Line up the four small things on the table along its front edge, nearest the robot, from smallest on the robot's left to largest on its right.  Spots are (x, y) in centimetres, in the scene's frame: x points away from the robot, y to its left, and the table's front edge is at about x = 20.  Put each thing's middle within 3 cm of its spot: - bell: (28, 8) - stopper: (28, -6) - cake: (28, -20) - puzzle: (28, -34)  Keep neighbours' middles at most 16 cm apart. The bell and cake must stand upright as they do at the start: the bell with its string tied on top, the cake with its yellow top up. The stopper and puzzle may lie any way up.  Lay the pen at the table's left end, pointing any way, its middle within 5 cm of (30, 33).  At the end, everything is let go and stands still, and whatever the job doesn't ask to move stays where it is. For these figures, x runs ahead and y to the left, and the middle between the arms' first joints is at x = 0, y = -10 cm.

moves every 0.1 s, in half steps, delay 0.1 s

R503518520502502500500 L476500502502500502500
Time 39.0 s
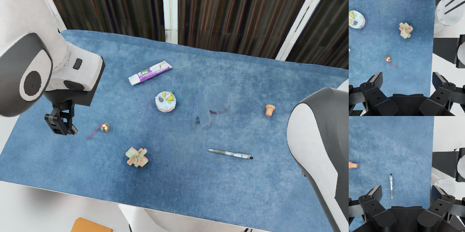C564 R569639299500600498480498402085e548550185 L447639322500600498481498402085e425551206

R509536539506502499500 L452500502504500501500
R511550553504504499475 L434500503
R511550553500504500475 L435502501
R511542553500504500479 L440500504
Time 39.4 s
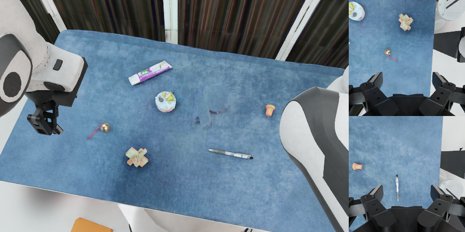C564 R571646307500600500478500402077e549547193 L437638322500600500482500402085e425552204

R511542553500504500487 L440500504
R511546551 L438500505
R509546553500504500500 L436500505
R510546555 L436500505
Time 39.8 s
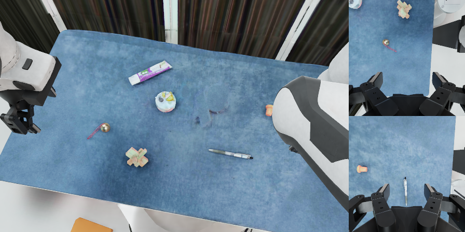C564 R573656317500600500476500403060e552544209 L425639322500600500482500402085e425552204

R509544553500504500500 L436500505
R511544551 L464500504
R511544553500504502500 L489500504
R511546553 L505500503
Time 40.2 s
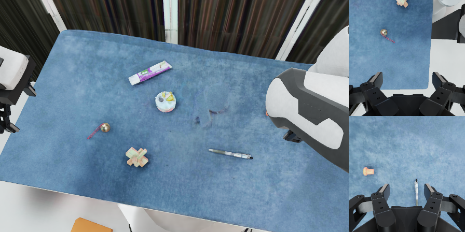C564 R575665327500600500474500403060e555543225 L415639323500600500482500402085e426551205

R511546553500504500500
R509546553
R509546553500504500500
R511546553
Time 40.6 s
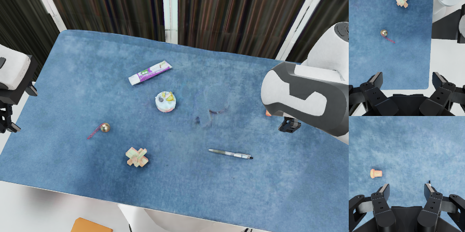C564 R577675338500600500472500404060e558546240 L415639323500600500481500402085e426551206

R511546553500504500500
R511544553
R511544553500504500500
R511542549
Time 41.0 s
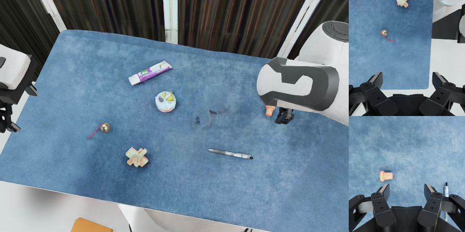C564 R579684348500600500469500405060e560552254 L415639323500600500481500402085e426551206

R509536541500504500500
R506528533
R503514518
R503512516
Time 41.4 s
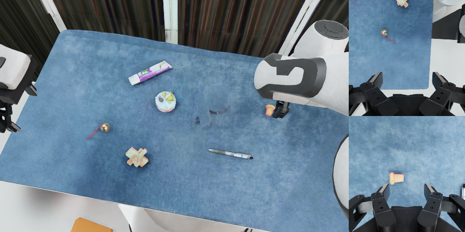C564 R581691355500600500468500405060e562557263 L415639323500600500481500402085e426551206

R503512516
R503516520
R503516516500502500500
R502512512
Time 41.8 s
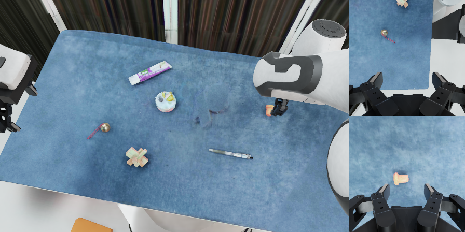C564 R581693358500600500468500405060e563559266 L415639323500600500481500402085e426551206

R502510512
R502510512
R502512512
R501506508
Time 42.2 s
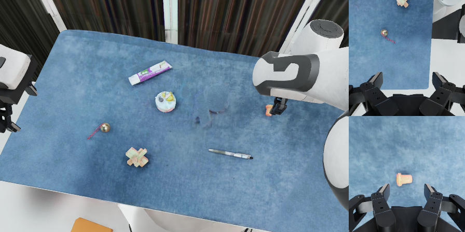C564 R582695360500600500467500406060e563561268 L415639323500600500482500402085e426551206

R501504504
hold
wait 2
R500528502
R503556504500496500500
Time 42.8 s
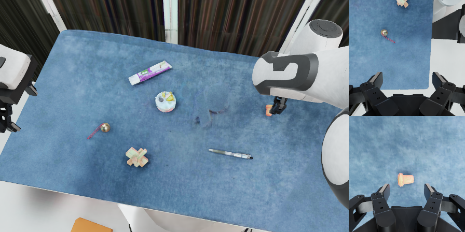C564 R582696361500600500467500406060e563562270 L415639323500600500482500402085e426551206

R503568504
R503556506
R503528504
R500518502
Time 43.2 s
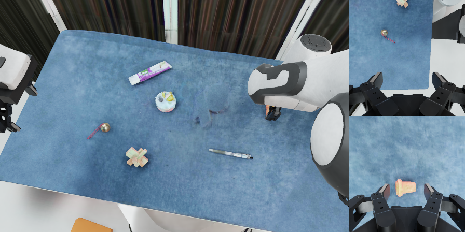C564 R582708361500600500469500405060e564567275 L415639323500600500482500402085e426551206

R500510502500500500460
R500504502500500500460
R500500502500500500460
R500500500500500500460
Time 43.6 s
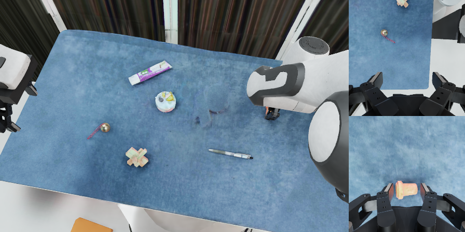C564 R582710361500600500469500405043e564569276 L415639323500600500482500402085e426551206

R500502500500500500461
R500502500500500500465
R500478500500500500465
R500452500500500500465
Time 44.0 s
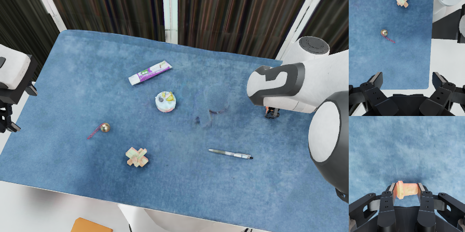C564 R582709361500600500469500405035e564568276 L415639323500600500481500402085e426551206

R500436498
R499440496
R499476496
R500496498
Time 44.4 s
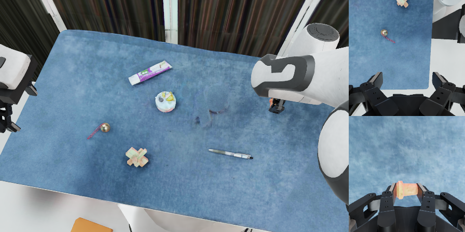C564 R582699361500600500469500405035e563563271 L415639323500600500481500402085e426551206

hold
hold
hold
hold
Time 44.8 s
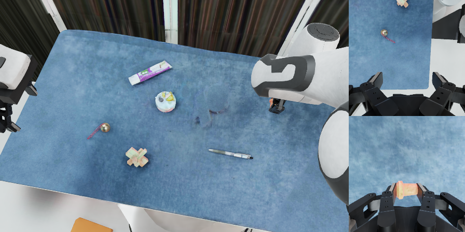C564 R582699361500600500469500405035e563563270 L415639323500600500481500402085e426551206

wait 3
R479494485
R458488471
R442486459
R442492459
R448500460
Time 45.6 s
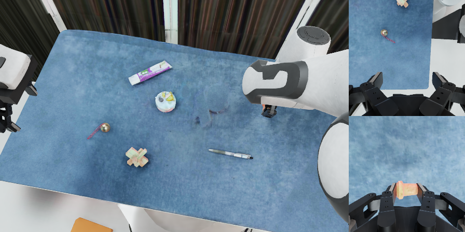C564 R573696355500600500469500405035e560559266 L415639323500600500481500402085e426551206

R446500461
R444496461
R444496459
R444500459
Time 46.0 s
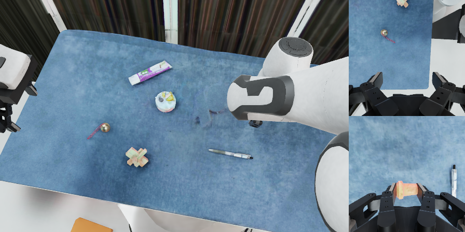C564 R562696347500600500469500405035e556555261 L415639323500600500481500402085e426551206

R444500461
R444498461
R444498461
R444500461
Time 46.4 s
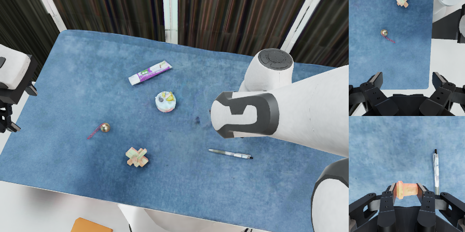C564 R550696339500600500469500405035e553552256 L415639323500600500481500402085e426551206

R444500461
R444498461
R446498461
R444498461
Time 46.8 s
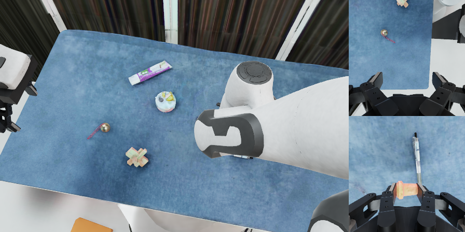C564 R538696331500600500469500405035e550550251 L415639323500600500481500402085e426551206

R444500461
R444498461
R444498461
R445498463
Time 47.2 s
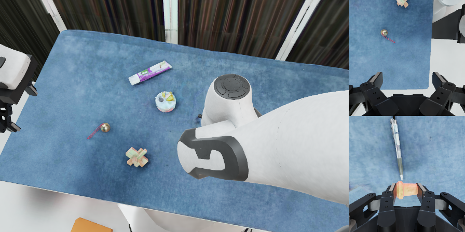C564 R526696322500600500469500405035e547549247 L415639323500600500481500402085e426551206

R444500461
R444500461
R444500461
R445502463
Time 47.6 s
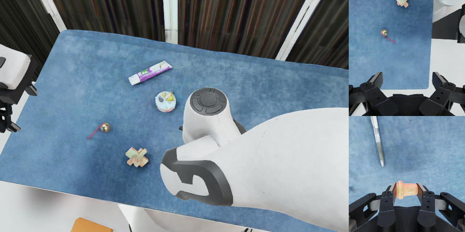C564 R514696314500600500469500405035e544548243 L415639323500600500481500402085e426551206

R445504463
R445510463
R447514463
R468512479
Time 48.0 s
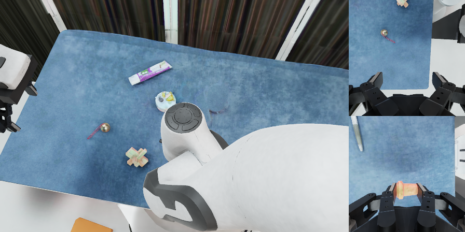C564 R503697306501600500469500405035e542547242 L415639323500600500481500402085e426551206

R477520486
R480522489
R471528483
R478516490
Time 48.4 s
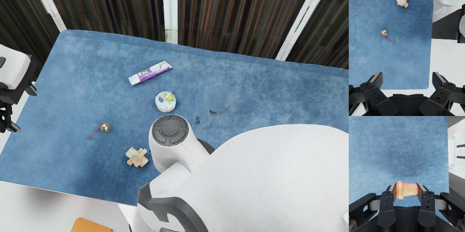C564 R497701302501600500469500405035e539549244 L415639323500600500481500402085e426551206

R492514499
R498518502
R496524501
R494520501
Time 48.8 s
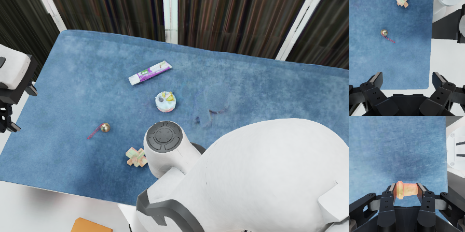C564 R495704301501600500469500405035e537550247 L415639323500600500481500402085e426551206

R496514503
R498514500
R498516500
R496512503
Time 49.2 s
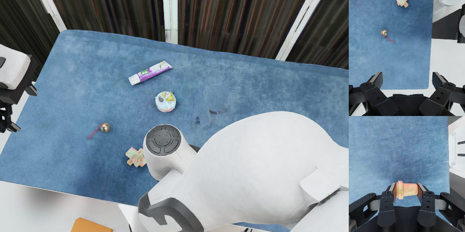C564 R495707300501600500469500405035e536552250 L415639323500600500481500402085e426551206

R497506505
hold
R500502502500500500525
R500502500500500500525
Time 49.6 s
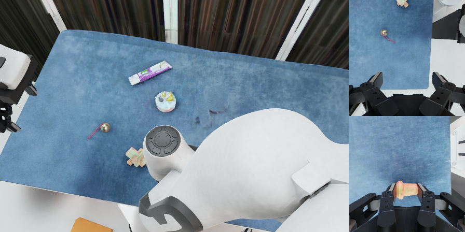C564 R495708300500600500469500405035e535553252 L415639323500600500481500402085e426551206

R500502500500500500525
R500502500500500500517
R500502502500500502509
hold
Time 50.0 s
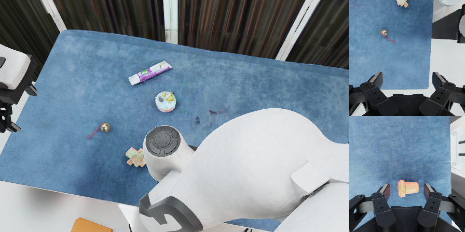C564 R495708300500600500469500405059e535553252 L415639323500600500481500402085e426551206

hold
hold
hold
hold
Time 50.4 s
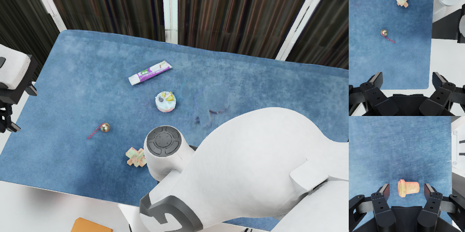C564 R495708301500600500469500405060e535553252 L415639323500600500482500402085e426551206

hold
hold
hold
R500468500500502500500
R498438500500504500500
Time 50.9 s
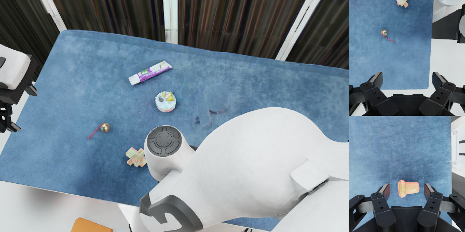C564 R495708301500600500468500405060e536552251 L415639323500600500482500402085e426551206

R487416508500514498524
R474420517500520498524
R460450527498520498521
R457472534498518500513
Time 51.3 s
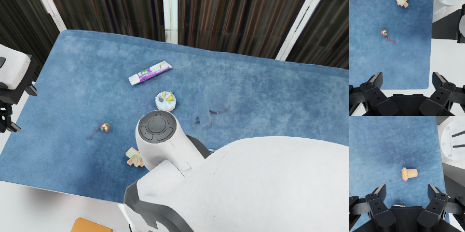C564 R491693303500600501459501409075e539547240 L415639323500600500482500402085e426551206

R454490536498518500505
R452496537500518500500
R470498524500510498500
R475500521500508498500
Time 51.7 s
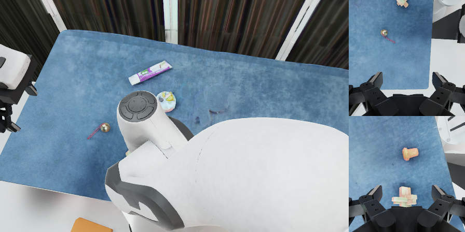C564 R482690310499600500448499415084e537549243 L415639323500600500482500402085e426551206

R475502523500510498500
R466500528500510498500
R480502516
R490502512502504498500
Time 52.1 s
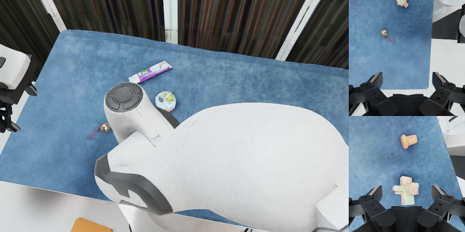C564 R477690314499600499443499418084e535551247 L415639323500600500482500402085e426551206

R490500512502506500500
R484500515
R486502515500504498500
R490502512500506498500
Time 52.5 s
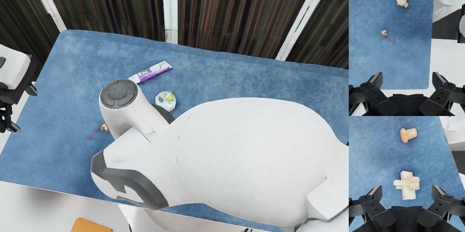C564 R474689316499600500440500420084e534552249 L415639323500600500482500402085e426551206

R486502511
R488502510500504500500
R492502510
R497500507
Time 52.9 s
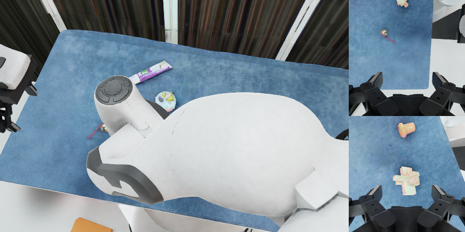C564 R472689318499600500438499422084e533553251 L415639323500600500482500402085e426551206

hold
hold
hold
R500528500
R500554502
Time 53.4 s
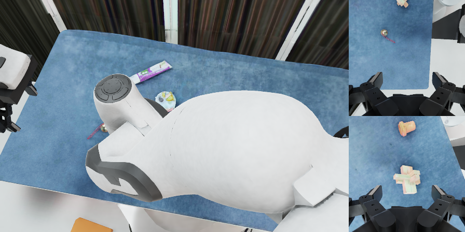C564 R472690318499600500438499422084e533553252 L415639323500600500482500402085e426551206

R499568504
R499556506502498500500
R497528505
R496518503
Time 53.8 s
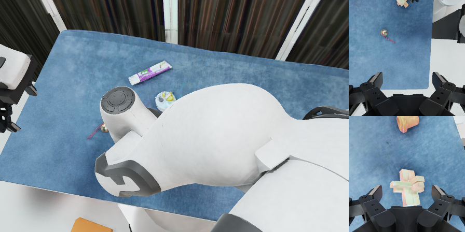C564 R472701318500600500438499421084e529558258 L415639323500600500482500402085e426551206

R498510502500500500460
R501506504500500500460
R500500502500500500460
R500500502500500500460
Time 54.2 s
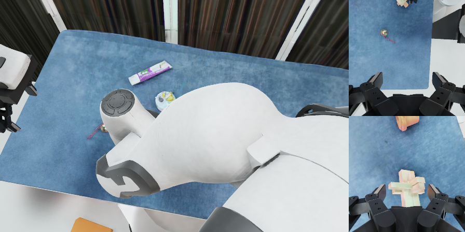C564 R472703318500600500438500421068e528559259 L415639323500600500482500402085e426551206

R500500502500500500460
R500502500500500500460
R500478500500500500460
R500452500500500500460
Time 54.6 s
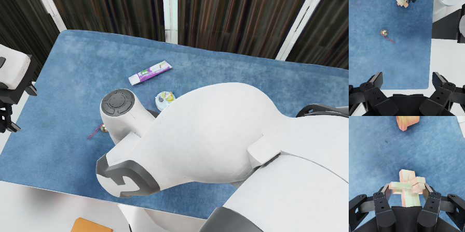C564 R472703318500600500438500421055e529558258 L415639323500600500482500402085e426551206

R500436500
R501442496
R501476496
R502496498
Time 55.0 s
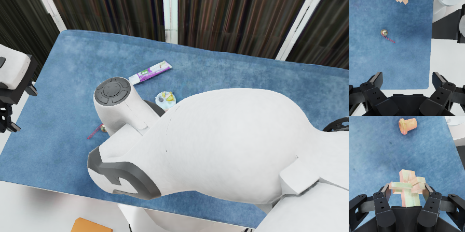C564 R471692319500600500438500421055e532554253 L415639323500600500482500402085e426551206

R502504500
hold
hold
hold
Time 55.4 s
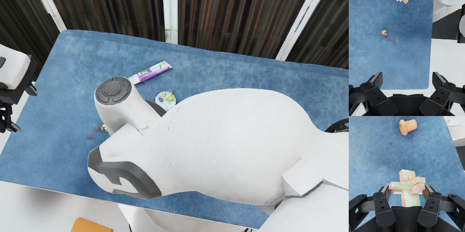C564 R472692319500600500438500421055e532554252 L415639323500600500482500402085e426551206

hold
R523494492
R546488486
R566486480
R565490479
R563498477
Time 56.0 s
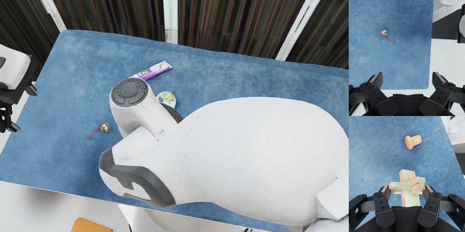C564 R481690316500600500438500422055e536551248 L415639323500600500482500402085e426551206

R563498479
R566498480
R564496481
R564498481
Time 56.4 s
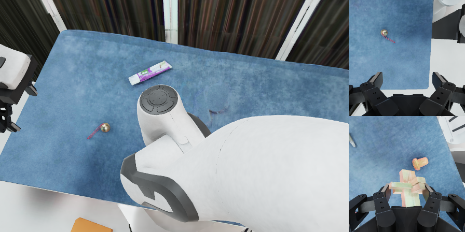C564 R495690312500600499438499422055e541547241 L415639323500600500482500402085e426551206

R564498481
R566498480
R565500479
R563498479
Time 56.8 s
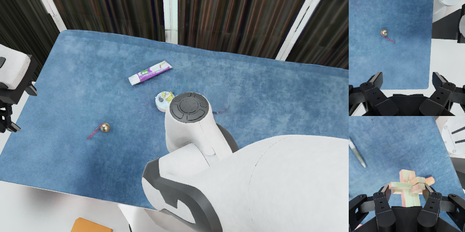C564 R508689308500600499438499422055e544545234 L415639323500600500482500402085e426551206

R564498481
R564498481
R566498480
R563498479
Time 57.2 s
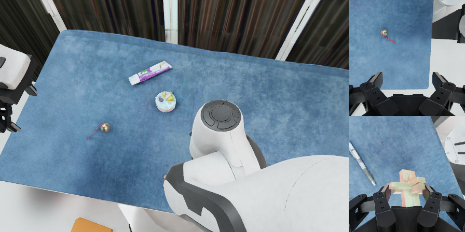C564 R521689304500600499438499422055e548544228 L415639323500600500482500402085e426551206

R564498481
R564498481
R566500480
R566500480
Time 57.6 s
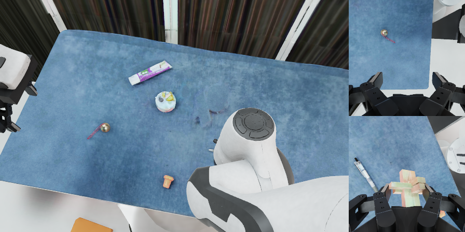C564 R535689300500600499438499422055e551543222 L415639323500600500482500402085e426551206

R566500480
R564502481
R564504481496500499490
R564510481
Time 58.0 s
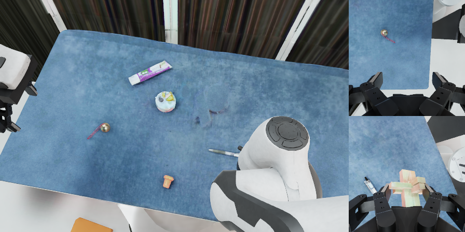C564 R548689296500600499438499422055e554543217 L415639323500600500482500402085e426551206

R564514483494498499490
R539512489
R529518493
R524522496
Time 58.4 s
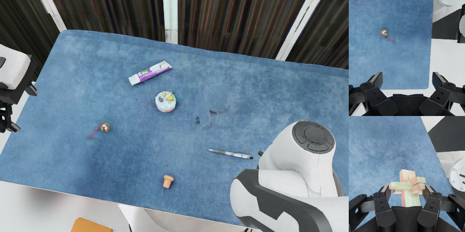C564 R558692293500600496438497421055e555543218 L415639323500600500482500402085e426551206

R533526490
R523518494
R508514499500500500490
R502518500
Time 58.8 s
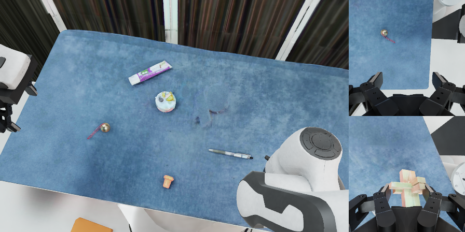C564 R563696291500600496438497421055e556543223 L415639323500600500482500402085e426551206

R502522500
R502518502
R500514502
R502514502
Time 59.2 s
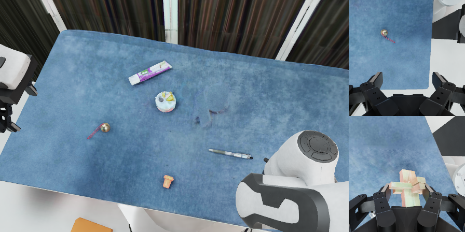C564 R563699291500600496438497421055e556544229 L415639323500600500482500402085e426551206

R502516500
R500510502
R498504502
hold
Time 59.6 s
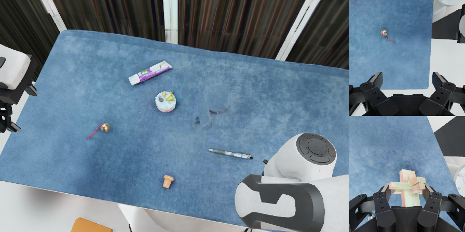C564 R564702291500600496438497421055e556544232 L415639323500600500482500402085e426551206

R500500500498500500526
R500500500498500500526
R500500502500500500526
R500502500500500500520
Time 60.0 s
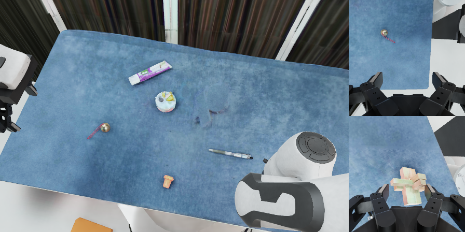C564 R564702291500600495438496421066e556544232 L415639323500600500482500402085e426551206

R500502498500500500511
hold
hold
hold
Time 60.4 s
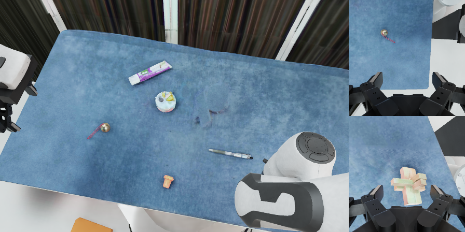C564 R564702291500600495438496421081e556544233 L415639323500600500482500402085e426551206

hold
R500476500 L512524508500500500469
R500450500 L521548519500500500469
R508432499 L531566527500498500472
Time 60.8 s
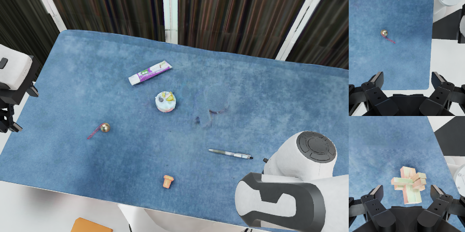C564 R564699291499600496438496421081e556544229 L416641324500600500481500402077e425550207

R518434497 L531562529502498500481
R528444499 L529556527502500500491
R533444502502500500500 L529558525
R539444503 L529562525
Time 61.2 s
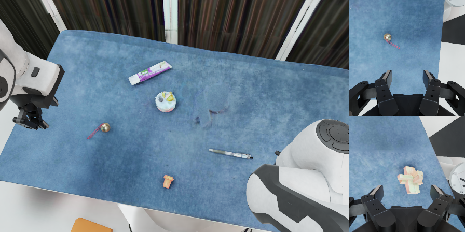C564 R567686292499600496438497422081e556544210 L422654329499600500482500402054e425546218

R541446501502500500500 L531562527
R543450503502500498500 L531560525500498500500
R545450504504500497500 L531560527
R545452502 L529560527
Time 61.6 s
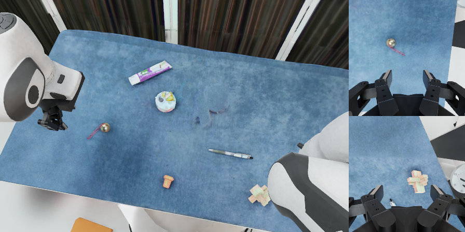C564 R575675293499600499438499422081e554545198 L429667334499600500482500402054e426544232

R547450502502500500500 L529560527
R545450502 L529560527502498500500
R547450502 L529558527
R541456501 L527554526
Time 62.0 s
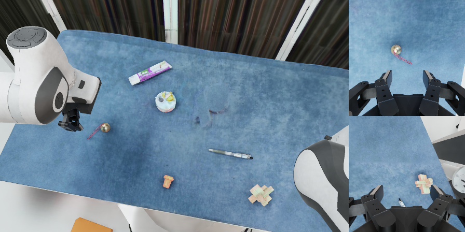C564 R584665294499600501438500422081e553547192 L434680339499600500483500401054e429543248

R537462502 L522546523
R528470499 L520536519
R518482499 L512518510
R508494497 L510514508
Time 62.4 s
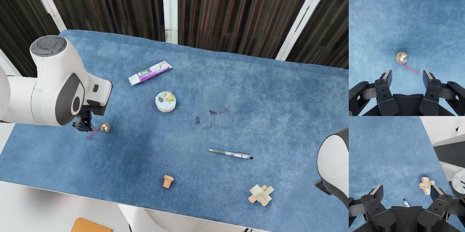C564 R590658295499600500438500422081e553548190 L439689343499600500483500401054e432545260

R504502497 L508514509
L510520510
R504498499 L510518508
L507510507
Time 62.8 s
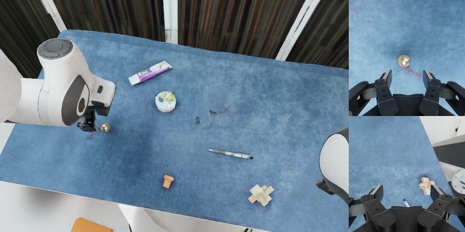C564 R590658294499600500438499422081e553548190 L440692344499600500483500401054e433547264

L507510507500498500500
L507512507
L510514508
L505508505
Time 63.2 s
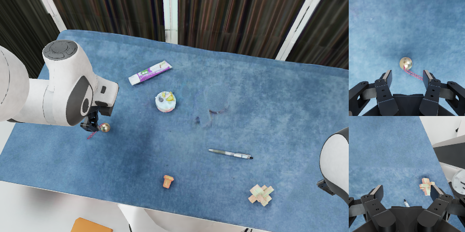C564 R590658294499600500438500422081e553548190 L441695345499600500484500401054e434547267

L503502504
hold
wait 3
L500526500500504498500
L500554502500510500500
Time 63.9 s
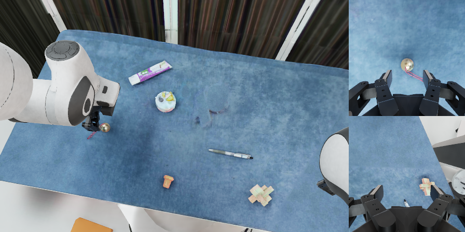C564 R590658294500600500438500422081e553548190 L442696346499600500483500401054e434549270

L500568502500508500500
L501558504
L501530504
L498518502
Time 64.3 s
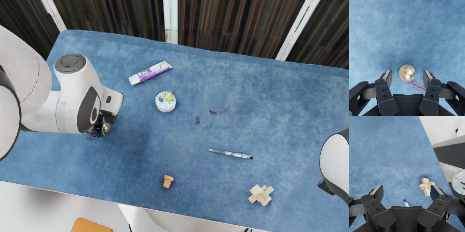C564 R590658294500600500438500422081e553548190 L442707346499600500479500402054e436553279

L500510502500502500460
L500504502500502500460
L498502500500500500460
L500502500500500500460
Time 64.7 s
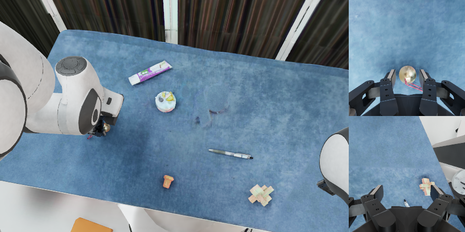C564 R590658294500600500438500422081e553548190 L442709346499600500479500402037e436554281

L500502500500500500468
L500502500500500500472
L500478500500500500472
L500452500500500500472
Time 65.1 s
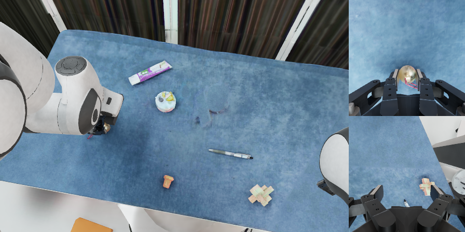C564 R590658294500600500438500422081e553548190 L442708346499600500479500402028e436553280

L500436498
L499440496
L499474496
L500494498
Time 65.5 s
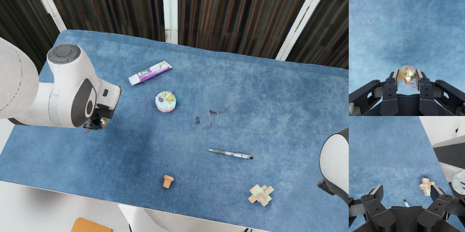C564 R590658294500600500438500422081e553548190 L442698346500600500479500402028e435549272

L498502498
hold
hold
hold
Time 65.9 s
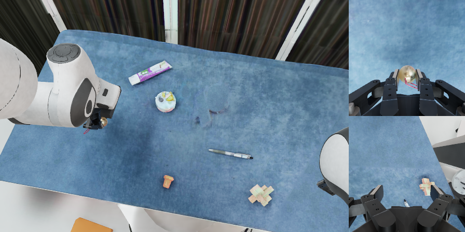C564 R590658294500600500438500422081e553548190 L442698346499600500479500402028e435549271

hold
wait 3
L513494480
L523488459
L533486444
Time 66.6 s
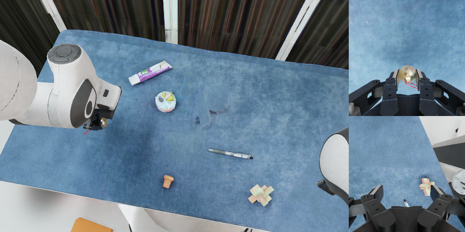C564 R590658294500600500438500422081e553548190 L443697344499600500479500402028e435548269

L533490446
L531498446
L533498446
L533498446
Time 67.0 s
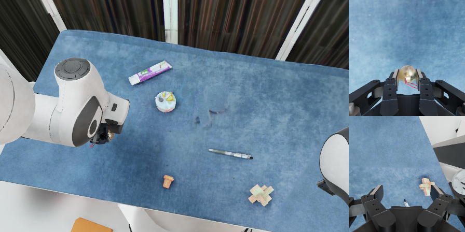C564 R590658294500600500438500422081e553548190 L450695332499600500479499402028e434546260

L534496447
L534502447
L533504446
L531510446
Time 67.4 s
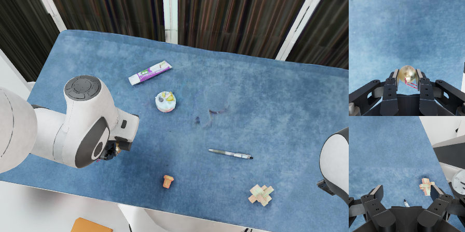C564 R590658294500600500438500422081e553548190 L457695321499600500479500402028e435544253

L532514448
L519512470
L515518479498500500490
L513524483496500501490
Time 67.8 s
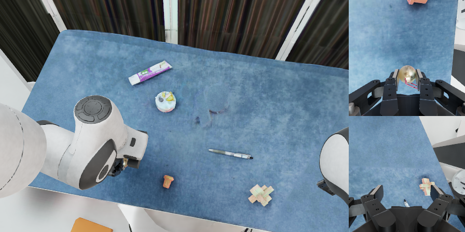C564 R590658294500600500438500422081e553548190 L462698312499600500479500402028e436544251

L517530479
L514518489498498500490
L505514495
L502516500
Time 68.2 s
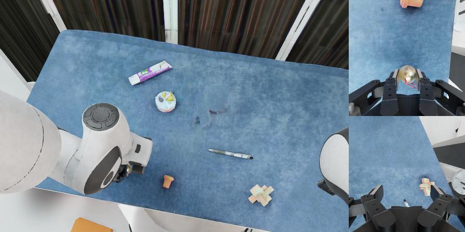C564 R590658294500600500438500422081e553548190 L464702308498600497479497402028e438545256

L502520500
L502520502
L503516504
L502516502
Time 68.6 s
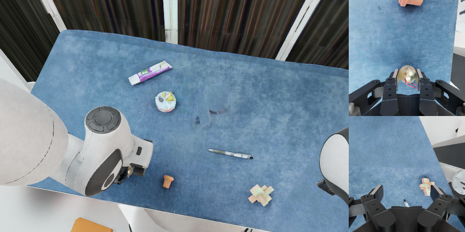C564 R590658294500600500438500422081e553548190 L464705308498600497479497402028e440546260

L500516502
L500510502
L501504504
L501500504500500500524
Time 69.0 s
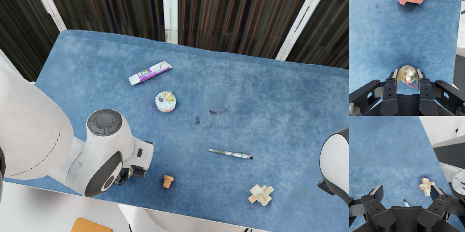C564 R590658294500600500438500422081e553548190 L464708307498600497479497402028e441547264

L500502502500500500524
L500502502500500500524
L500502502500500500517
L500500502500500500508
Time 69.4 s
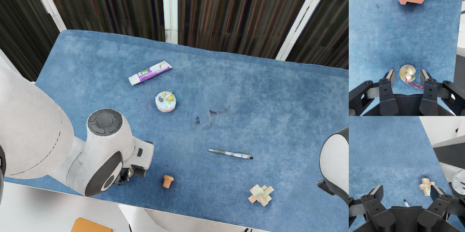C564 R590658294500600500438500422081e553548190 L464708308498600497479497402049e441547264

hold
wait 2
L500472500
L500442502
L510432521504500497533
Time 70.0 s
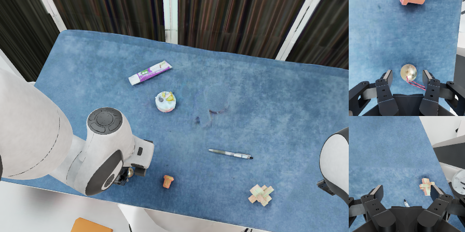C564 R590658294500600500438500422081e553548190 L464705308498600497479497402053e440546262

L519448537508500497533
L527480550504500497530
L530488556500500500521
L529490562498500500512
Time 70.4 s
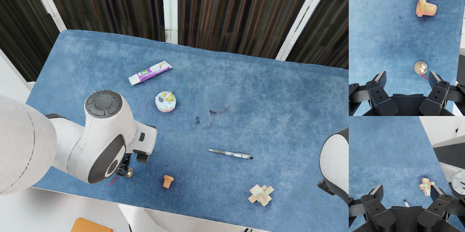C564 R590658294500600500438500422081e553548190 L468696316500600501479501402078e437544252

L529490562
L528494558
L528496558
L529498560
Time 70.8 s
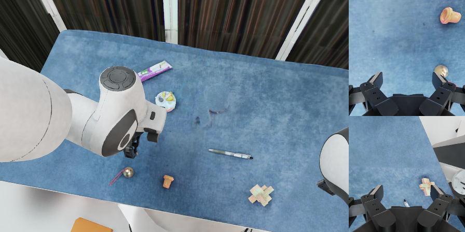C564 R590658294500600500438500422081e553548190 L474694329500600501479501402085e440546260

L529498562
L529498562
L529498560
L529498560
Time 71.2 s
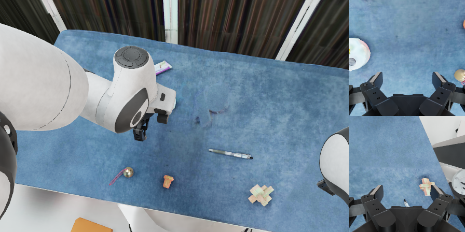C564 R590658294500600500438500422081e553548190 L480694342500600501479500402085e443549269

L531498560
L531498560
L531498560
L518498535
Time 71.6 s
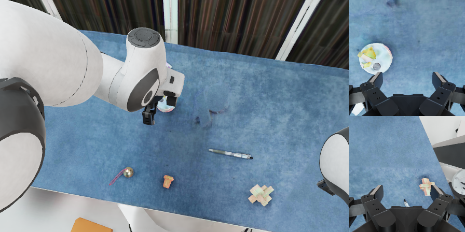C564 R590658294500600500438500422081e553548190 L485693354500600501479500402085e445553276

L517498529
L517498529
L521498539
L514500522
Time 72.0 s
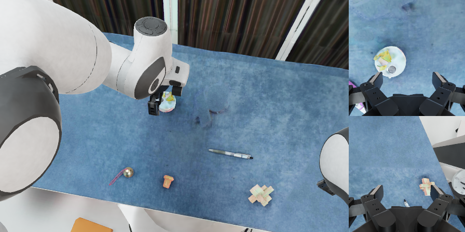C564 R590658294500600500438500422081e553548190 L489693361500600501479500402085e447555281

L511498514
L511496514
L512496520
L511500516
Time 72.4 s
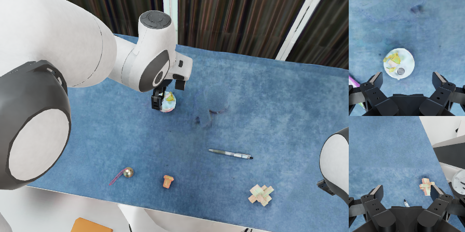C564 R590658294500600500438500422081e553548190 L490693366500600500479500402085e448557284

L510500512
L510498510
L508498513
L508498511
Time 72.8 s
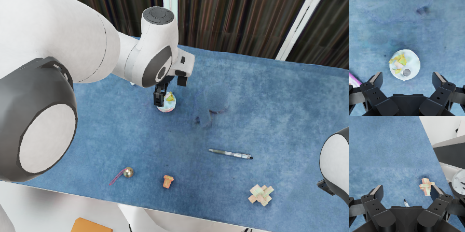C564 R590658294500600500438500422081e553548190 L492693368499600500479500402085e449559285

L507500505
L504498499
L504498499
hold
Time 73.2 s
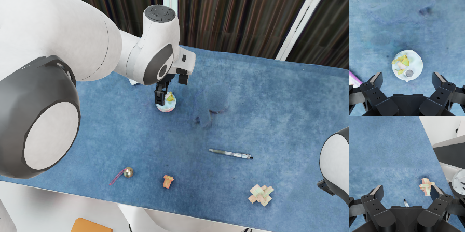C564 R590658294500600500438500422081e553548190 L492693370499600500479500402085e449559286

hold
hold
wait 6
L498524498
L497546496
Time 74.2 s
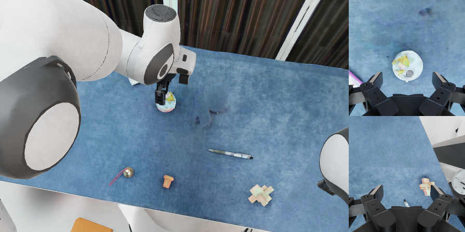C564 R590658294500600500438500422081e553548190 L493693369499600500479500402085e449560287

L498564498
L500562502
L501546504
L501538504
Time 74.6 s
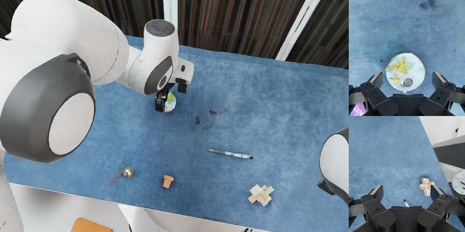C564 R590658294500600500438500422081e553548190 L492704369500600500479500402085e451564292

L501526504
L501516504
L501506504502502500460
L500502502500502500460
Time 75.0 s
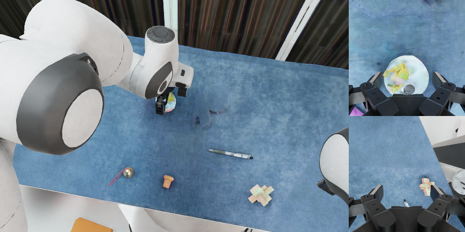C564 R590658294500600500438500422081e553548190 L492709369500600500479500402084e452567294

L500504500500500500460
L500504500500500500460
L500504502500500500460
L500506500500500500460
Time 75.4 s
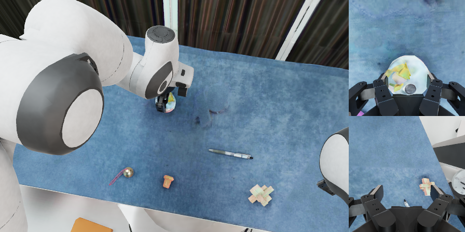C564 R590658294500600500438500422081e553548190 L492709369499600500479500402058e452567294

L500480500500500500460
L500454500500500500460
L500436498
L499438496
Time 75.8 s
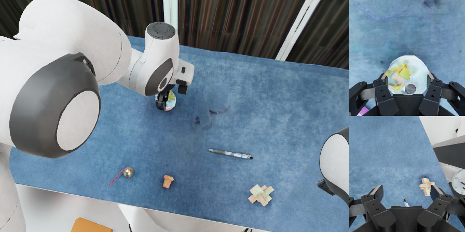C564 R590658294500600500438500422081e553548190 L492704370499600500479500402058e452565292

L499472496
L500494498
hold
hold
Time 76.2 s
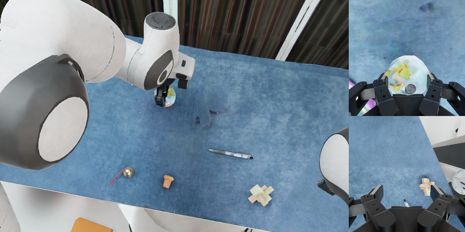C564 R590658294500600500438500422081e553548190 L492698369499600500479500402058e450562289

hold
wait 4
L510494476
L523488455
L532488438
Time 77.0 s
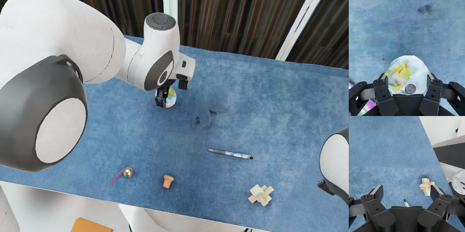C564 R590658294500600500438500422081e553548190 L493698367499600499479499402057e450561288

L530492440
L526500441
L528500440
L530498440
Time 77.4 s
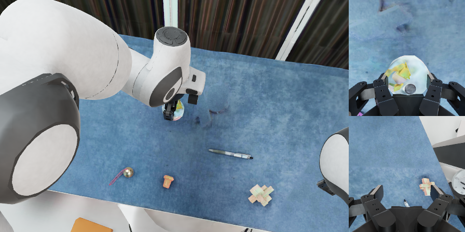C564 R590658294500600500438500422081e553548190 L500696354499600499479499402057e451557281

L530498440
L528498440
L528498440
L528498440
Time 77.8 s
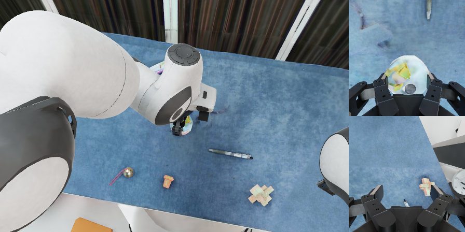C564 R590658294500600500438500422081e553548190 L506696341500600499479499402057e452554275

L529500442
L529500442
L530500440
L528498440
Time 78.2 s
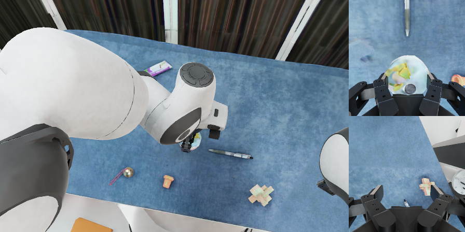C564 R590658294500600500438500422081e553548190 L512696328499600499479499402057e453552270

L528498440
L529500442
L531502442
L531504442
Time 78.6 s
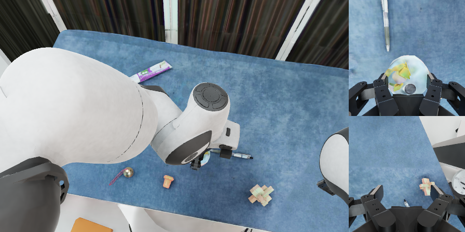C564 R590658294500600500438500422081e553548190 L518695315499600499479499402057e454551266

L530506440
L529510442
L529514444
L517510469
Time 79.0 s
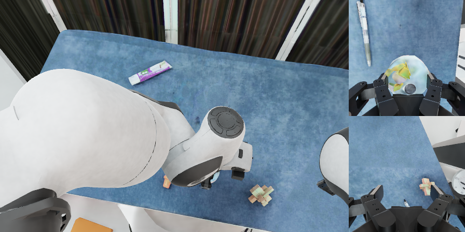C564 R590658294500600500438500422081e553548190 L524697303499600499479499402057e456550263

L514518475
L513524480
L517530471
L513518481
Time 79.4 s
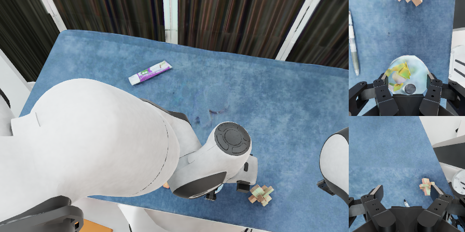C564 R590658294500600500438500422081e553548190 L527701296499600499479499402057e459552263

L506514499
L503516504
L504524499
L506520497
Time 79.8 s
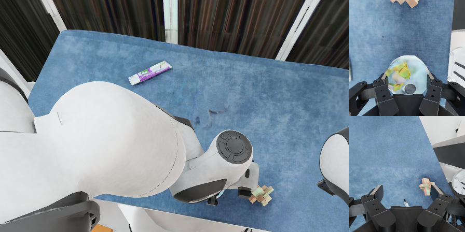C564 R590658294500600500438500422081e553548190 L528704295499600500479499402057e462553265

L504516501
L504514501
L504516499
L504512501
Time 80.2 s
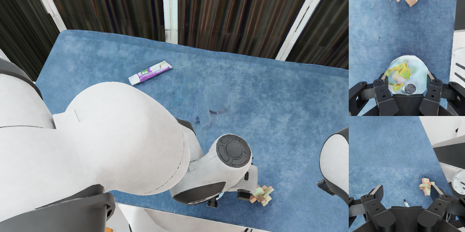C564 R590658294500600500438500422081e553548190 L528707294499600500479499402057e464555267

L502506502
L503502504
L502502502502500500528
L502502502502500500528
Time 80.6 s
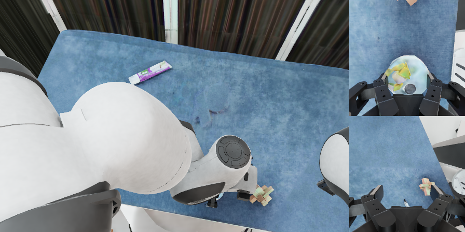C564 R590658294500600500438500422081e553548190 L528708294499600500479500402057e465555267

L502502500502500500528
L502502500500500500521
L502502502500500500512
hold
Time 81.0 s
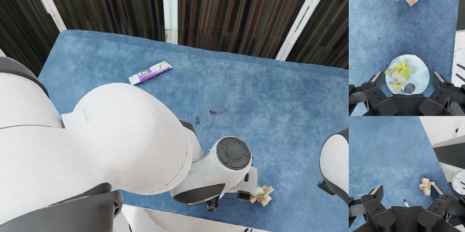C564 R590658294500600500438500422081e553548190 L529708294499600500479500402084e465555267

hold
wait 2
L500466500
L500434500
L507422515500500500460
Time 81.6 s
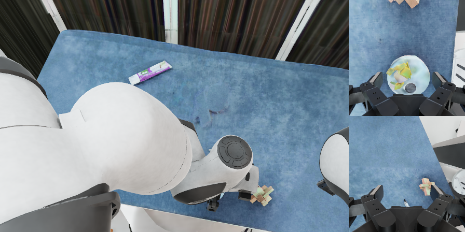C564 R590658294500600500438500422081e553548190 L529705295500600501479500402085e464555266

L513438528498500502460
L528476546498498500460
L536488555498498500465
L536500557498500500475
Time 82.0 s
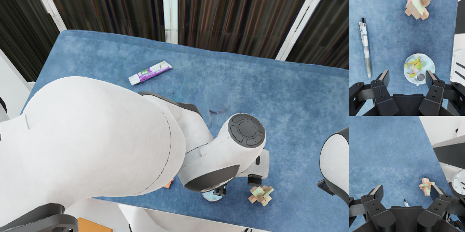C564 R590658294500600500438500422081e553548190 L533694302500600501480501402058e459551263

L534502557498500502484
L522502535500500500495
L519502527
L517502526
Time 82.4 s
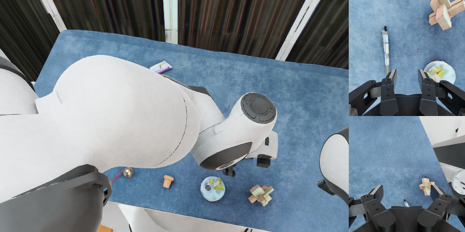C564 R590658294500600500438500422081e553548190 L539694311499600500480500402038e463555269

L525502538
L514504522
L511500514
L508498513
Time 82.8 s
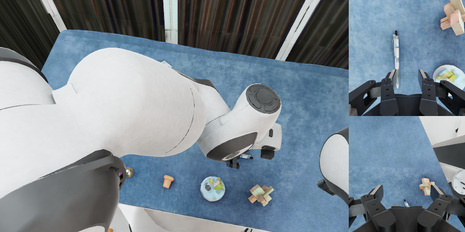C564 R590658294500600500438500422081e553548190 L542695317500600500480500402038e465557272

L511498518
L509502517498498502500
L508502513
L508500513
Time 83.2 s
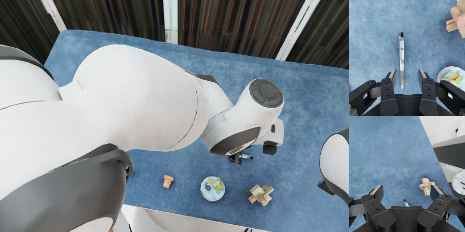C564 R590658294500600500438500422081e553548190 L544695320499600500481500402038e466559273

L508500511
L506500511
L505500507
hold
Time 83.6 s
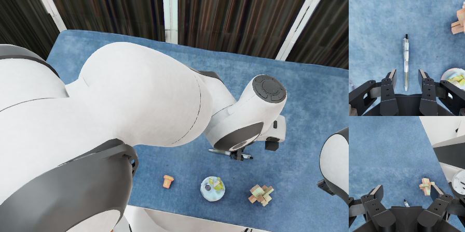C564 R590658294500600500438500422081e553548190 L546695322499600500481500402038e467560274

hold
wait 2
L498526500
L496552501
L498566502
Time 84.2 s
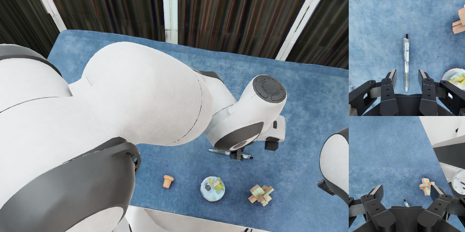C564 R590658294500600500438500422081e553548190 L545698322498600500481499402038e468561275

L501556504
L503528504
L502518502
L502508500502498498462
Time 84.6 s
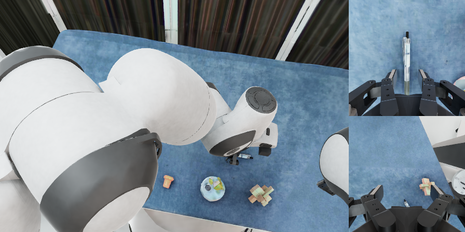C564 R590658294500600500438500422081e553548190 L545708322499600500481499402038e472566279

L502504502502498498462
L500500502502500500464
L498500500500500500474
L500500500500500500484
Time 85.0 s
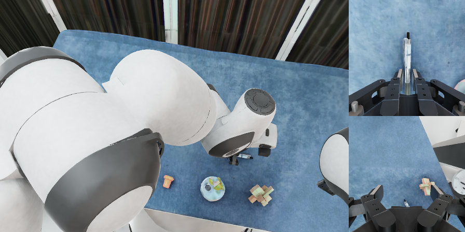C564 R590658294500600500438500422081e553548190 L545709323499600500481500402013e472566280

L500500498500500500490
L500476498500500500490
L500452500500500500490
L498436498
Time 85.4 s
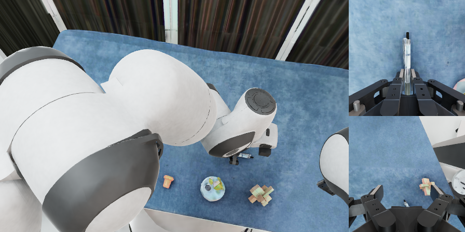C564 R590658294500600500438500422081e553548190 L546706323499600501481500402010e472565279

L496444499
L497476496
L500496498
L500504498
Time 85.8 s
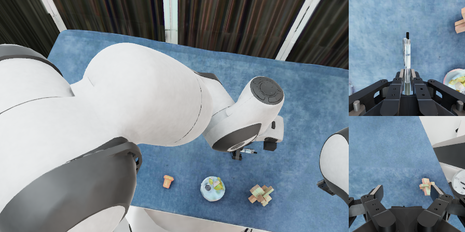C564 R590658294500600500438500422081e553548190 L545697323499600501481500402010e467560275

hold
hold
hold
hold
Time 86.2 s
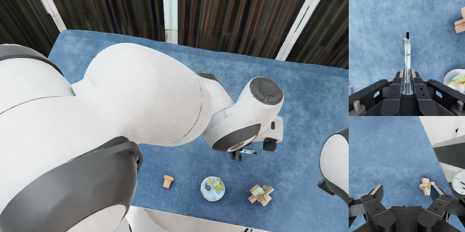C564 R590658294500600500438500422081e553548190 L545697323499600500481500402010e467560275

L476494500
L449488501
L427486500
L427490499
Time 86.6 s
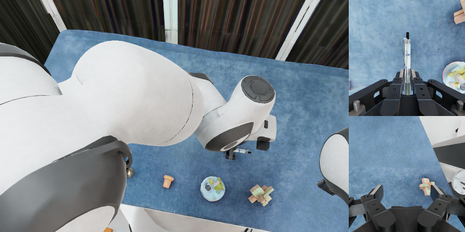C564 R590658294500600500438500422081e553548190 L539696323499600500481500402010e464558274

L430498496
L430500496
L429496498
L429496498
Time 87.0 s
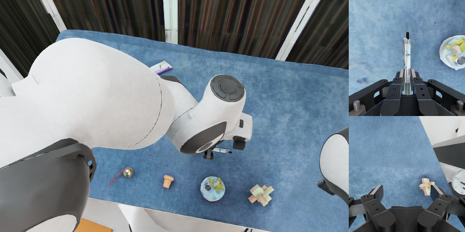C564 R590658294500600500438500422081e553548190 L524696323499600500481500402010e457553270

L429498500
L429500500
L429498500
L429496498
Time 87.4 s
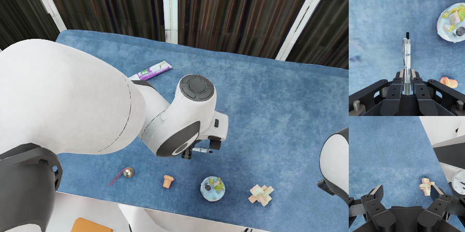C564 R590658294500600500438500422081e553548190 L509695323499600500481500402010e451550267

L429496498
L429498498
L431500498
L431498498
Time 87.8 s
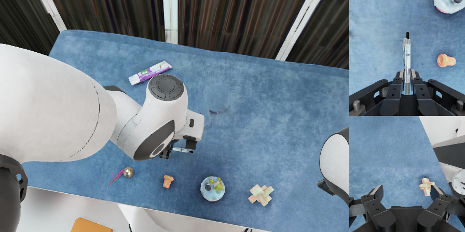C564 R590658294500600500438500422081e553548190 L494695323499600500481500402010e446547263

L431498500
L429498500
L429498500
L429498498
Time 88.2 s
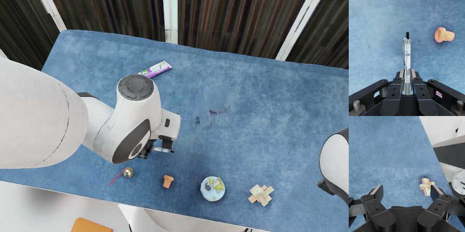C564 R590658294500600500438500422081e553548190 L480695323499600500481500402010e441546259

L431496498
L431498498
L431498500
L429498500
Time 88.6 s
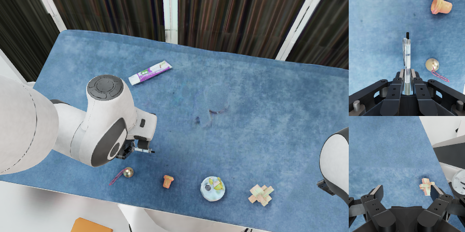C564 R590658294500600500438500422081e553548190 L465695323499600500481500402010e437545255

L429498500
L429498500
L429500500
L429498500
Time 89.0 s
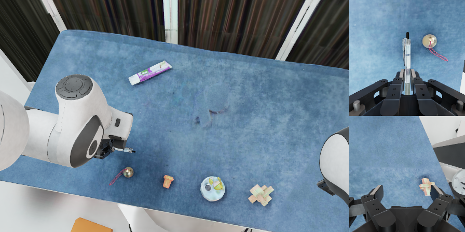C564 R590658294500600500438500422081e553548190 L451695323500600500482500402010e433544253

L429498498
L429498498
L429500498
L431500500
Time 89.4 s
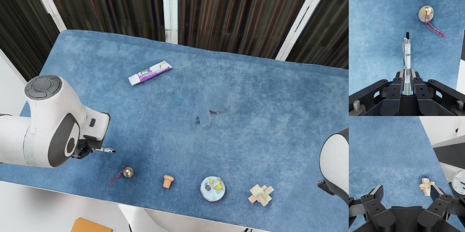C564 R590658294500600500438500422081e553548190 L436695323500600500482500402010e429544251

L431498500
L429498500
L429502500
L429504500
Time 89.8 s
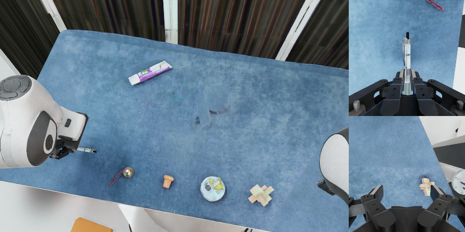C564 R590658294500600500438500422081e553548190 L421694322500600501482500402010e426544251

L431512500
L432516504
L460512501
L470516503
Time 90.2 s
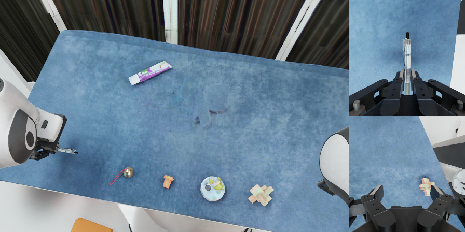C564 R590658294500600500438500422081e553548190 L408697322499600500481500402010e424545255

L474520502
L462526501
L476518502
L492514503
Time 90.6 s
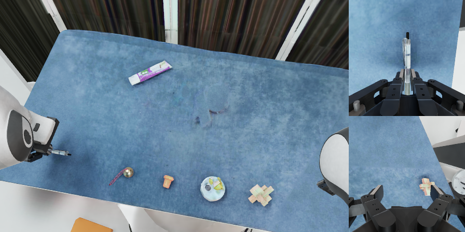C564 R590658294500600500438500422081e553548190 L402701322499600500481500402010e424546262

L498518502
L498522500
L496518503
L496512503
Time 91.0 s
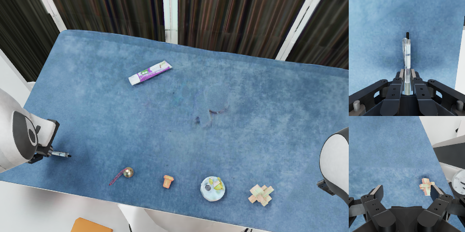C564 R590658294500600500438500422081e553548190 L401704322499600500481500402010e424548267

L496514501
L498516500
L498512502
L499506504
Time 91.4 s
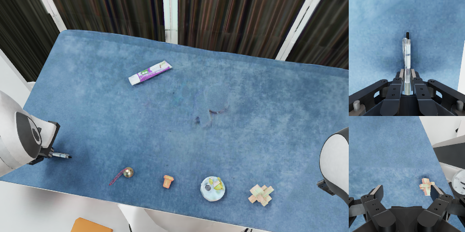C564 R590658294500600500438500422081e553548190 L400707322500600500481500402010e424549271

hold
L500500502500500500523
L500502500500500500523
L500502500500500500523
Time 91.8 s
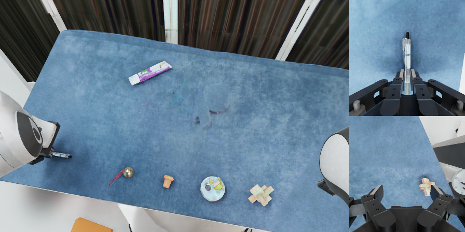C564 R590658294500600500438500422081e553548190 L400707323500600500481500402015e424549272

L500502500500500500514
L500500500500500500505
hold
hold
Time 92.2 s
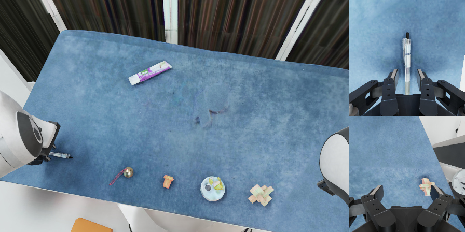C564 R590658294500600500438500422081e553548190 L400708323500600500481500402033e424549271

L500464502500500500540
L501428504500500500540
L506390509500500500540
L504382510498500500540
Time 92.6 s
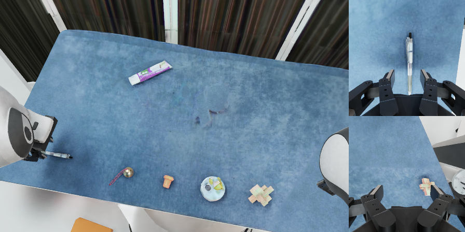C564 R590658294500600500438500422081e553548190 L400698324499600501481501402049e424546260

L503384516498498500531
L504386522498498500522
L504392522498500500513
L503396520
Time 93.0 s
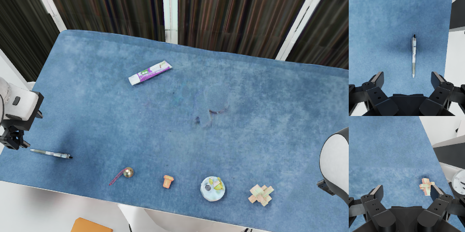C564 R590658294500600500438500422081e553548190 L401674328500600501482501402083e422544235

L504442510
L502484500
L503512493
L500504500
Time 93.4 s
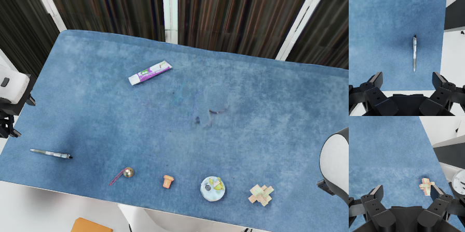C564 R590658294500600500438500422081e553548190 L401664330499600500481500402085e422545227

hold
hold
hold
hold
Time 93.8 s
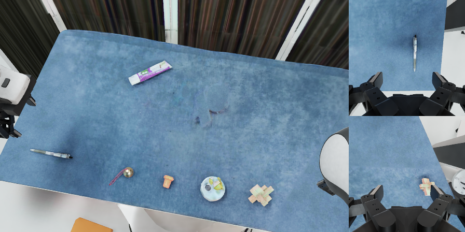C564 R590658294500600500438500422081e553548190 L401664330499600500482500402085e422544228

hold
hold
hold
hold
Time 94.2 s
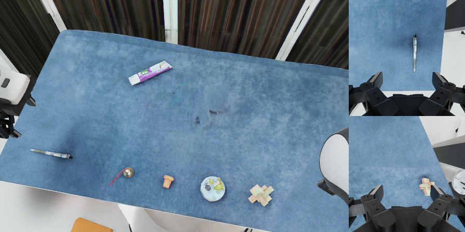C564 R590658294500600500438500422081e553548190 L401664330500600500482500402085e422544228

hold
hold
hold
hold
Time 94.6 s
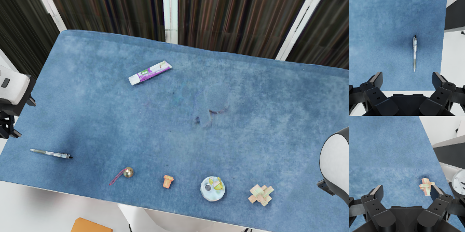C564 R590658294500600500438500422081e553548190 L401664330500600500482500402085e422544228

hold
hold
hold
hold
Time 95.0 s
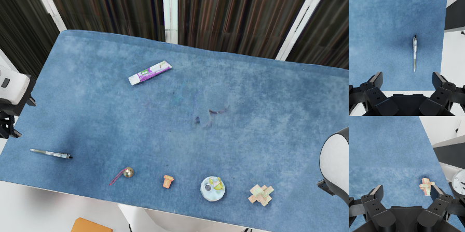C564 R590658294500600500438500422081e553548190 L401664330500600500482500402085e422545228

done
